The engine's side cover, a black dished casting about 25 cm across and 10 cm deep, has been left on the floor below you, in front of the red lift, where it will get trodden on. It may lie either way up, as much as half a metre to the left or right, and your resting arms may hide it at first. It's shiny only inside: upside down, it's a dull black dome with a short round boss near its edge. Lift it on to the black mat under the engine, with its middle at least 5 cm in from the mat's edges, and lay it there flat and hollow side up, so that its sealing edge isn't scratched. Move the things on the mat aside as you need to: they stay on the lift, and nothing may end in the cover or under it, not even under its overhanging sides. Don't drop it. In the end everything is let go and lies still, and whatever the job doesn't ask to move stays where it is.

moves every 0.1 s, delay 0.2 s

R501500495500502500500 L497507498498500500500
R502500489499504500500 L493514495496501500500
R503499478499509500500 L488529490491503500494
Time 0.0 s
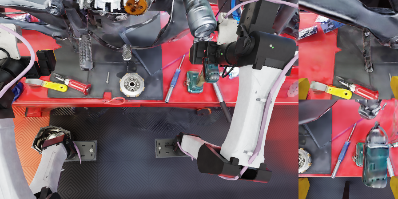C572 R561621327499588548600500502094 L424622320496558581600501504094

R503498467499513499500 L483542486488504500494
R502500453498517499500 L479558481484507499489
R501503444497520499500 L478568478482510498492
R495510441496521500500 L477572475482513497489
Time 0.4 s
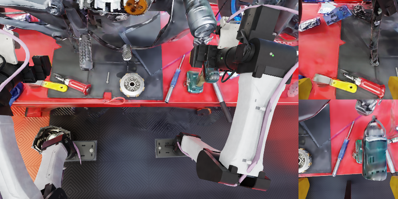C572 R561621322502587549600500495094 L419630317495564576600501506087

R490516443495521501500 L479572474483515497493
R487521455495519501500 L481569471486516497490
R487522466495517501500 L483567469488517497493
R487523480496516500500 L484565466490517498490
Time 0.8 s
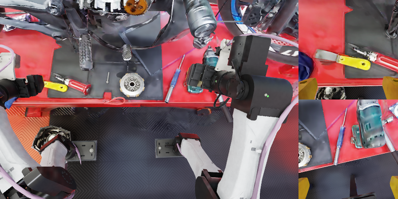C572 R558622305510587548598500480094 L407654308500580561600498502074

R487524489496516500500 L485564464491517498493
R485526496496517499500 L486563462493516499489
R484526501497517498500 L486562461494516499493
R478528506499517496495 L486563459494515501490
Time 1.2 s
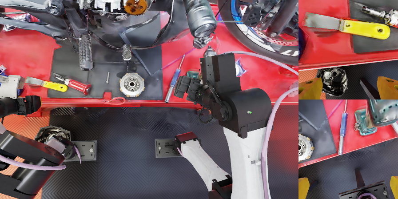C572 R550630298511589544596501473094 L400676296510588547599492493062

R474529511500516494495 L485564459494515502493
R469527515503516494500 L484567459494514504489
R467525517506516494500 L483568461494514505492
R465524515509515494500 L488571464494512506492
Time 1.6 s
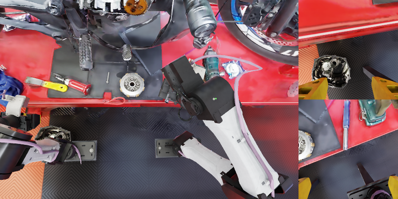C572 R540640299517591537594496466090 L394697283517591539598488485049

R464524512510514494500 L492573467493511506500
R466524508511513494500 L497576472492508505500
R466526507512512494500 L498578475491505505500
R467528504513511493500 L500578479491502507500
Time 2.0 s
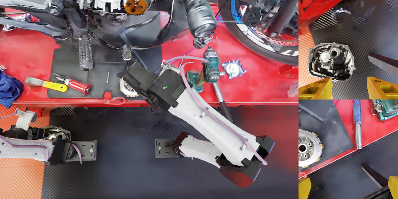C572 R525650303525589537590491458090 L392720272519593530597488478040

R466528503513510494500 L501578480490500508500
R466528504514509494500 L503577481490498510500
R466528505515507495500 L504576482489497511500
R465526508516505496500 L506574481489496513500
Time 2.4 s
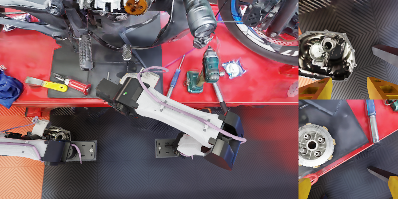C572 R511661302533585541587490452090 L395745265518596520596487477040

R463524511517503497500 L509572481489495513500
R465520514516501498500 L512563481490494512500
R469518515516499499500 L511554483490494512500
R478513515513499499500 L507542487492495510500
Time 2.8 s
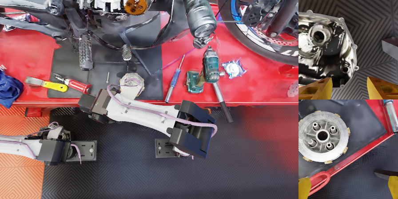C572 R499673302538579548585491448090 L400770259508599510598494480040

R484510514511498499500 L505534490494496508500
R490505512509498498500 L504524492496497504500
R494501510508498497500 L507517494497497501500
R498498507506498496500 L510509495497498499500
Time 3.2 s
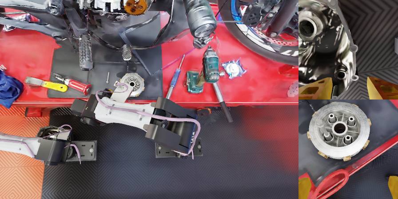C572 R492680305536576554585497447090 L402784256497600502599503484040

R501496505505499495500 L513505496498498497500
R502495504504499495500 L516502497499498495500
R503495503504499495500 L517502497499499495500
R503494503504499495500 L517502497499499494500
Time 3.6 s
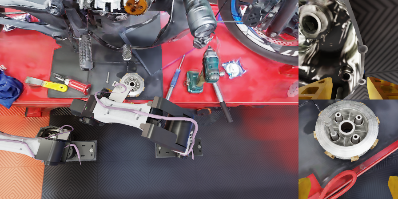C572 R490682306535575556585500448090 L400787255493600501599507485040

R503494503504499495500 L517502497499499494500
R504495503503499495500 L516502498499499495500
R505496501502499495500 L513501498499499496500
R505497500501499496500 L509501499499499497500
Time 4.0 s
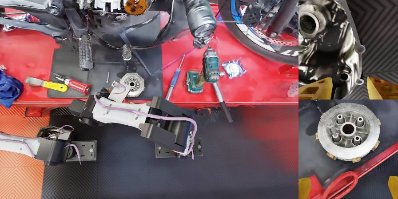C572 R490681307535573558585500448090 L401787255494600500599506485040

R503498499 L505500499
L502499500
hold
hold
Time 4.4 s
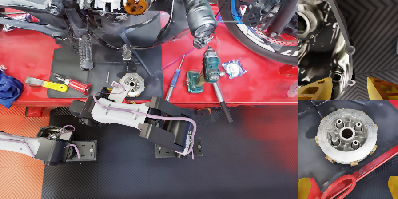C572 R491680307537571560586498449090 L404787255497600499599503486040

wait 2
R501504502 L500503499
R501508503 L500507498500501500500
R503513506 L500513498
R505518508 L499518497
R508527511 L499527496501503500500
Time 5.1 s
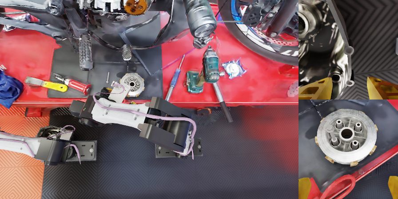C572 R491680307537571560586498449090 L405788255497600499599502486040

R511534516 L499534496
R509531516 L500529497
R505524513 L501521499
R500514510 L500511499
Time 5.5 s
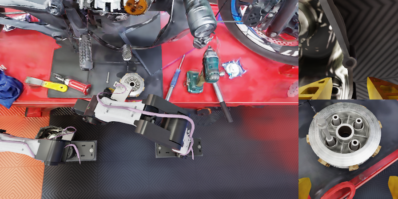C572 R493687310539571559586496448090 L404797254497600499599503486040

R500510507 L497508500
R502507506 L498505500
R505507504 L499504500
R505506503 L500502500
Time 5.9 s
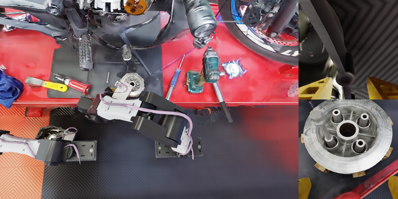C572 R493691312537571560586498449090 L405801253497600499599502485040

R506505503 L499502500
R506505503 L499502500
R506505503 L499502500
R504504502
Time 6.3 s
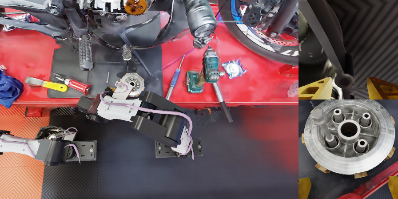C572 R493692312537571560586499449090 L405801253498600499599502484040

R502502501
hold
hold
hold
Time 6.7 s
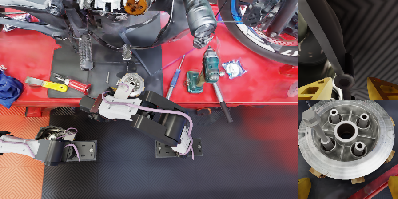C572 R494692313537571560586498449090 L405801253497600499599502484040

hold
L500500501500500500460
L500500501500500500460
L499500500500500500482
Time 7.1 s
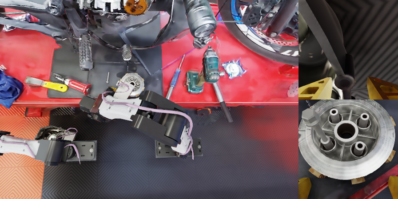C572 R494693313537571560586498449090 L405802253497600500599502483029

L502500500499499499493
L502500500499499499493
L502500500499499499493
R502499503 L491497502501498503493
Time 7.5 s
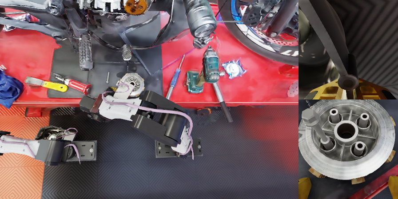C572 R494693313537571560586498449090 L404801253496600500598504482007

R503499505 L481494506503498507493
R505499508 L473489508504499510493
R505499510 L465485510505499513493
R506498513 L465480510505499513493
R507496515502500501500 L462476509504499512493
R513494519503500501500 L464474506502498511494
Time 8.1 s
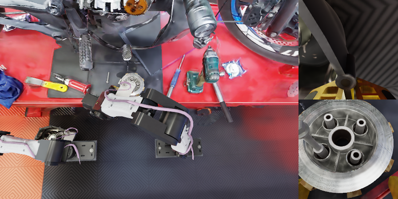C572 R497694315539571559586496449090 L404801254495600503598506482007

R520494523504501500500 L462472506502499512494
R529493530507502497500 L460474506502499513494
R533492535509503495500 L457477506502499514494
R536492537512503492500 L453481507502499515494
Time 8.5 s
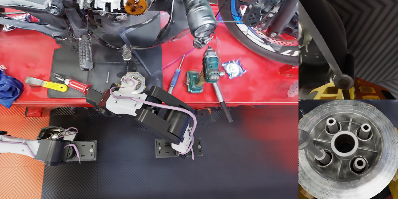C572 R499694319537571560586498450090 L407796254500600502598501482007

R537492538514503491500 L452483507503499516494
R538491538515503490500 L453485507503499516494
R538491538516503489500 L455485507503499515494
R538491538516503489500 L457486507503499515494
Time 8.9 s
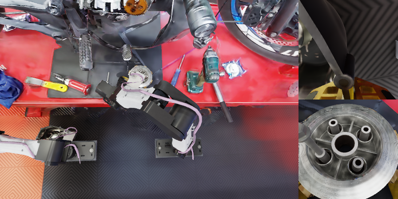C572 R507694328541564565585499448091 L407794254500600502598500483007

R536491538516503489500 L456486507503499515494
R534491537516503489500 L456487507503499515494
R531490536516503490500 L455487507503499515494
R530490535515503491500 L456489507503499515494
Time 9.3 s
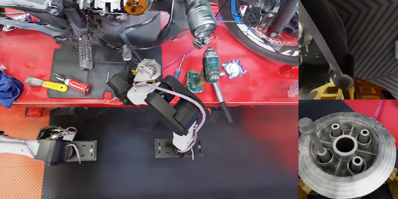C572 R518694338546552572584499446091 L407793254500600502598500483007

R529490534513503492500 L460492507503499515494
R528491533511503493500 L468496506502499513494
R527492531510503494500 L478498504502499510494
R523492528508502496500 L488499503501500506494
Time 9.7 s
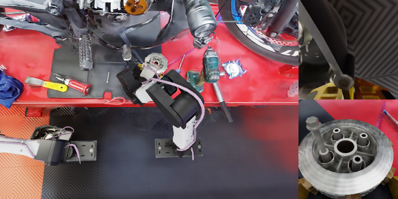C572 R525693346550541576584498445091 L401791255495600503598505483007

R520493525507502497500 L494499502501500503494
R516493520505501498500 L496500502
R512494517504501499500 L497500502
R508495512503500500500 L496500502
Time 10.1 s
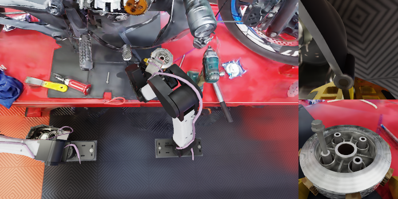C572 R533692354555533577582497443091 L397790255489599503598512484007

R504496510 L496500501
R502497508503500502500 L497500501
R501497507503500502500 L498500501
R501497507503500502500 L498500501
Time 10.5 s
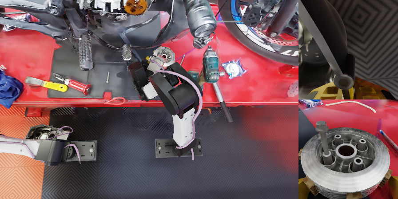C572 R535692356556531577582496443090 L397790255488599503598513484007

R501497507503500502500 L499500501
R501497506502500502500
R500497506502500502500
R499497505502500502500
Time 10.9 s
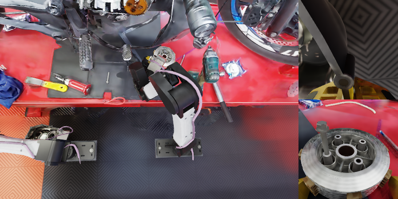C572 R535692356556531577582496442090 L397790255488599504598513484007

R499497505
R498497504
R498497503
R497497503
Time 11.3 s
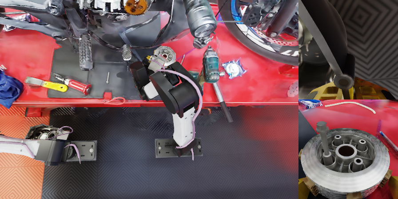C572 R536692357556531577582496442090 L397790255488599504598513484007

R497498503
R497498502
R497498502
R497498501
R497498501
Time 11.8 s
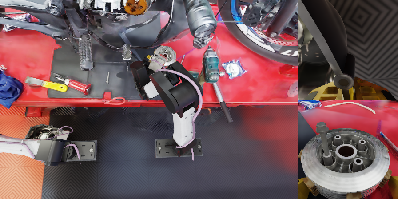C572 R536692357556531577581497442090 L397790255488599504598513484007

R497498501
R497498501
R497498501
R497498501
R497498501
R497499501
R498499501
R500500492498501498500 L492495503502500503494
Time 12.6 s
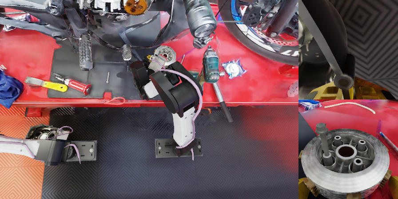C572 R536691357556531577581498442090 L397790255488599504598513484007

R502503482496503496500 L485488506503500506494
R496498473496502495500 L485475505503500505494
R491494465497502495500 L486463504502500505494
R492484457498503495500 L478451497497499503494
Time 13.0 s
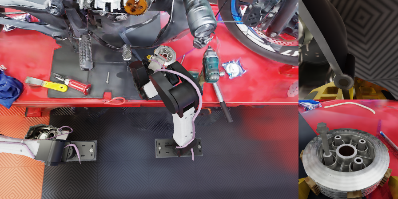C572 R535691356556531577581498441090 L396789256487599505598514485007

R498480449499505493500 L469445492492497501494
R517467444500507491500 L466442486486495498494
R534456442501508488500 L468441480482494496494
R548446445501508487500 L482440476479493493494
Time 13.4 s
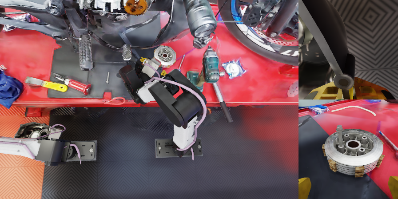C572 R527684348555529579582502443090 L389774256485599504598516485007

R550441450502507486500 L500440473477493489494
R547441456500506485500 L516439471475493486494
R544444459498505484500 L524437470474493485494
R541444468495504483500 L525433469473493487494
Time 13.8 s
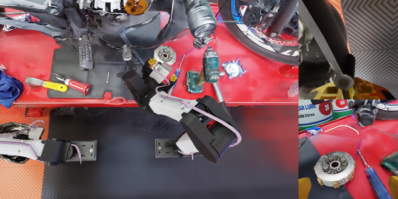C572 R536663336559522578579508439090 L375753254482598491598517489007

R539445474493503483500 L521429468473493489494
R545450478491504486500 L514425468472493494494
R550453481491505489500 L510421468471492498494
R557465486490504494500 L511418470470492500494
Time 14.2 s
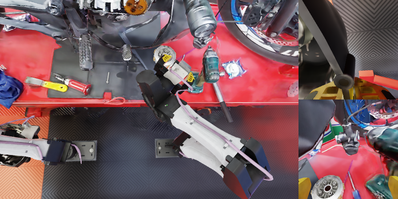C572 R547640328561514578577512437090 L379732251492597478599506490007

R559479490489501499500 L514416471470492501494
R547492500487496500500 L516414472470492504494
R531499509486491501500 L515410473470491507494
R514504514487487500500 L516407474470491511494
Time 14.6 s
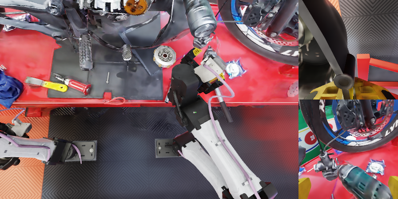C572 R568623323570513570568515429090 L381711251490594468599508493007

R506508515488486500500 L515404474470491514494
R501511512490488499500 L517402477472493518494
R499510509492490500500 L520400478474495520494
R496510506493492499500 L524402484479500521494
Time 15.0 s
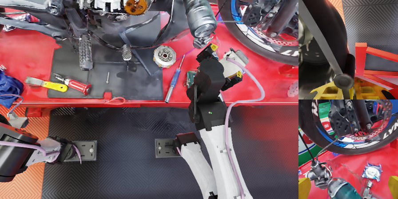C572 R576619325568517572570514430090 L386693253487591462599513496007

R496509504494494499500 L527405488484505521494
R496509502494496499500 L528416494489510520494
R498509501494497499500 L527426497494513518494
R499509500495498499500 L526441502499516514494
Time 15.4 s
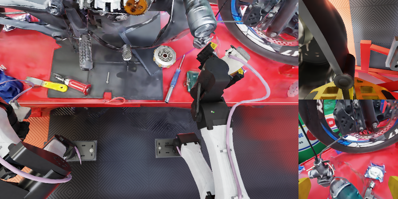C572 R576619327563519575575513435090 L398669261472590466596525489007

R499510500495498499500 L525452506502518510494
R499510499495499499500 L525462510504519507494
R500509499496499499500 L524468514506520506494
R500507499 L525471515506520505494
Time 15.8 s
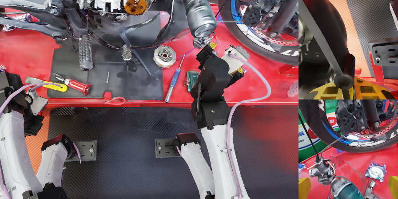C572 R576620327561520576576511436090 L412659269466593487590529468007

R500505499 L526472517508521504494
R500504500 L529471515508521502494
R500504500 L530471514508521501494
R500504500 L533470510506520501494
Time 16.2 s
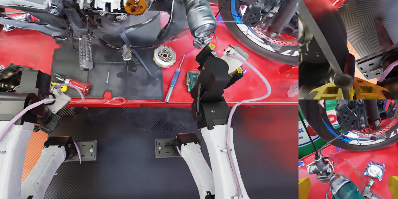C572 R576621327561522576576509436090 L426657276475597505581523447007

R500503500 L536471508504520501494
L540472505501519502494
L544475505500518503494
L549481501498517505494
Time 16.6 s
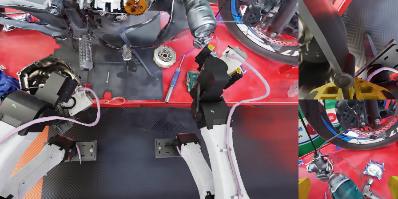C572 R576622327561523576576508436090 L447653279496599514562514423007

L554486499498516505494
L558492498499515505494
L560496498501515505494
L554497499504512504494
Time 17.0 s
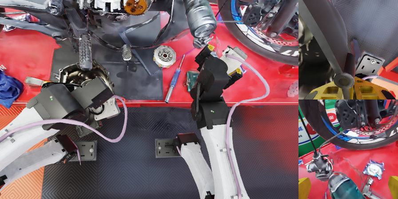C572 R576622327561523576576508436090 L468651275505600502541500409007

L548498501507510504494
L534496504509507504494
L523495507510505505494
L508492513511502506494
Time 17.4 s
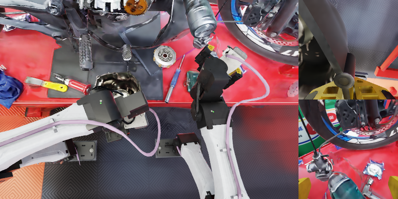C572 R576622327561523576576508436090 L489654269509599493524491403007

L497491516512500507494
L490490519512499508494
L488490519512500508494
L488490519512500508494
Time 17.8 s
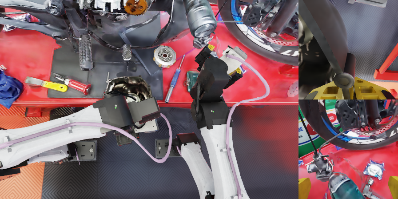C572 R576622327561522576576509436090 L496655267511599492521489403007

L488490519512501508494
L488491518512501508494
L488494518512501508494
L487498516511501508494
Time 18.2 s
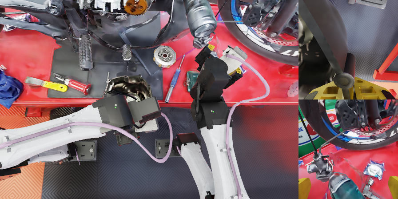C572 R576622327561522576576509436090 L496653268511599492522490403007

L487501514510500508494
L490502511508500506494
L493501510507500504494
L497500508505500502494
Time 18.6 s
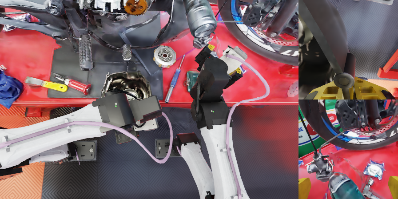C572 R576622327561522576576509436090 L494652270507600497521496402007

L499500506504500501494
L500500503
L501500502
hold
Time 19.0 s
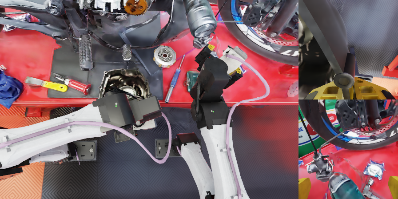C572 R576622327561522576576509436090 L493652271504600501521500402007

hold
hold
R504493498501501501500 L506501508503496500494
R507486496502501501500 L510502515505493501494
R514473492505501501500 L516505517504490503494
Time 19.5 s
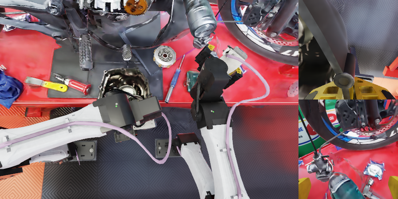C572 R576622327561522576576509436090 L493652272503600502521501402007

R517460489507500501500 L520507517502487504494
R518447486509499501500 L526510519500484506494
R516440483511497500500 L528512521499481507494
R510446486509496500500 L529513526500478508494
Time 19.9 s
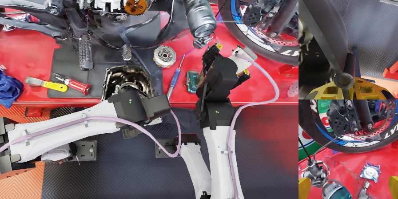C572 R582616325564520574573512433090 L499654275499600504527504404007

R505457490506495499500 L525512529502476509494
R500469494503494499500 L520510530503475509494
R499480497501494499500 L515509529504476510494
R497490500499495500500 L507509532504476511494
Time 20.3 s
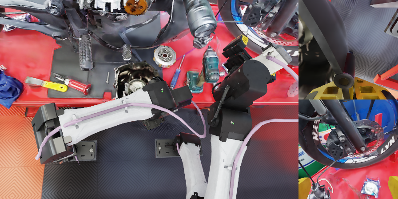C572 R588599319566510574571522434090 L514659283495600503543505410007

R496493501499495500500 L501510534505476513494
R495494502499496499500 L489514536505477514494
R496494501499497499500 L478516537505479516494
R497493500 L470516532504484515494
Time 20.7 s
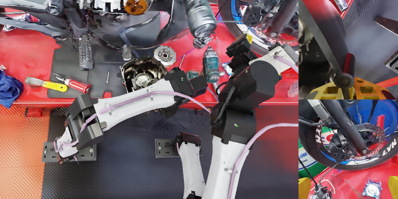C572 R588596319564510576573522436090 L526663293494600506559508420007

R498493500 L468515528504487514494
R498494500 L470514520503491513494
R499497500 L473514515503494511494
L475514510502496511494
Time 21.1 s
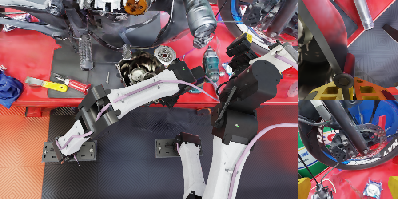C572 R587595319563510577574522437090 L526669303488599508570514429007

L475514507501496511494
L474516503498497511494
L473517499496497512494
L475523489490497511494
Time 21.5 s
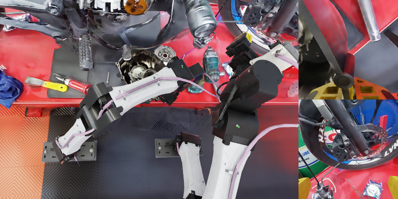C572 R587595319562510578575521437090 L527672307490599510571514431007

L479527479484497509494
L479523479485497509494
L478516480486497508494
L477514481487498509494
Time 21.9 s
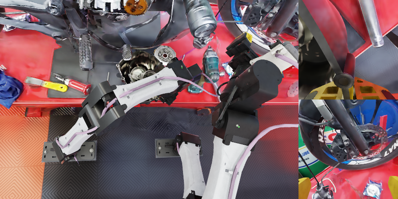C572 R587595319562510578575521437090 L527677307489599508572513432007

L477514481487498509494
L477514481487498509494
L477514481487498508494
L478514481487498508494
L478514481488498509494
L479513482488498509494
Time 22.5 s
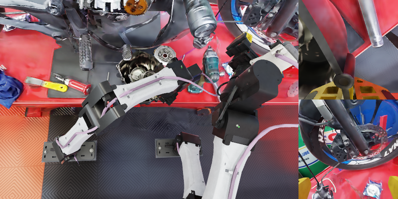C572 R587595319562510578575521437090 L527677307490599507572512432007

L479513482489498509494
L479513482489498509494
L497506491494499501532
L515500500499500492532
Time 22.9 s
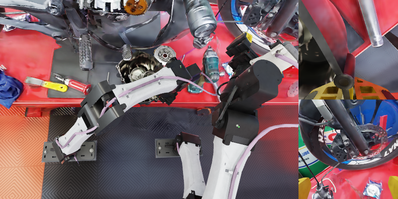C572 R587595319562510578575521437090 L527677307490599507573511432007

L516495500499500492523
L520489500500500491500
L518478497499500492500
L518468495499500493500
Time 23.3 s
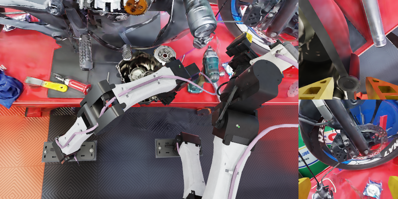C572 R587595319562510578575521437090 L527677308490599506573512433037

L516465489498499494500
L513468481498498497500
L508479477497496499500
L507486473496495500500
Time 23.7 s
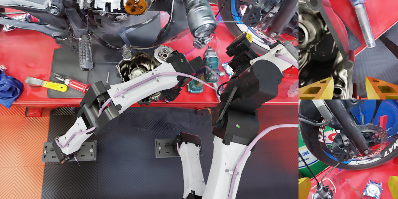C572 R587595319562510578575521437090 L530667309496599510574510433037

L507495478496496500500
L507497485497497499500
L509499491498498498500
L510500493498499497500
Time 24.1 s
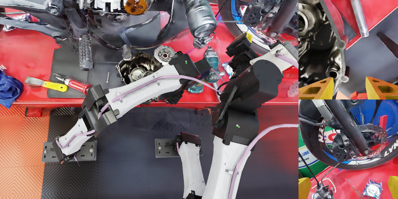C572 R587595319562510578575521437090 L530662305493599508575511435037

L511500494498499497500
L511501493498499497500
L510502493498499497500
L507504493498500498500
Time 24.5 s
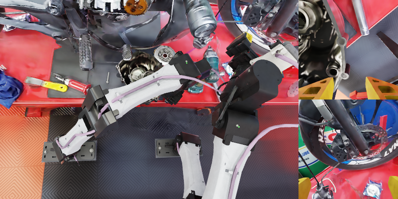C572 R587595319562510578575521437090 L530661304493599508576511436037

L505504496
L504503499
L502503500
L501502501
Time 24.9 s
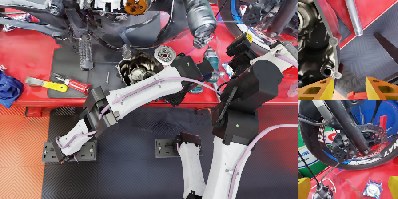C572 R587595319562510578575521437090 L531661303495600507577508436037

hold
hold
hold
hold
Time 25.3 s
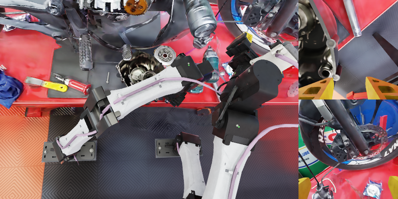C572 R587595319562510578575521437090 L532662302496600507577508436037

hold
hold
hold
hold
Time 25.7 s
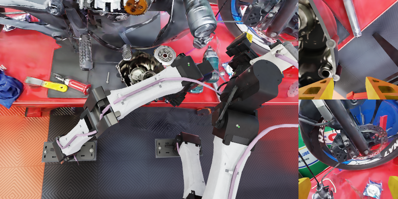C572 R587595319562510578575521437090 L532662303496600507577508436037

hold
hold
hold
hold
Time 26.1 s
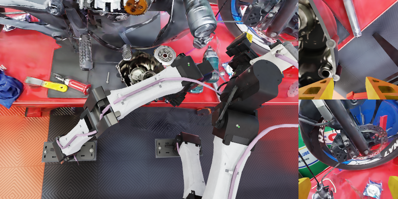C572 R587595319562510578575521437090 L532662303496600507577508436037

hold
hold
hold
hold
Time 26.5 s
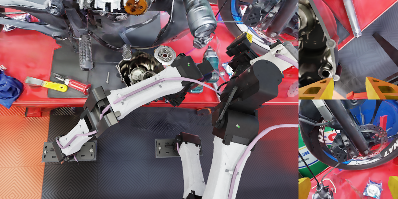C572 R587595319562510578575521437090 L532662303496600507577508436037

done
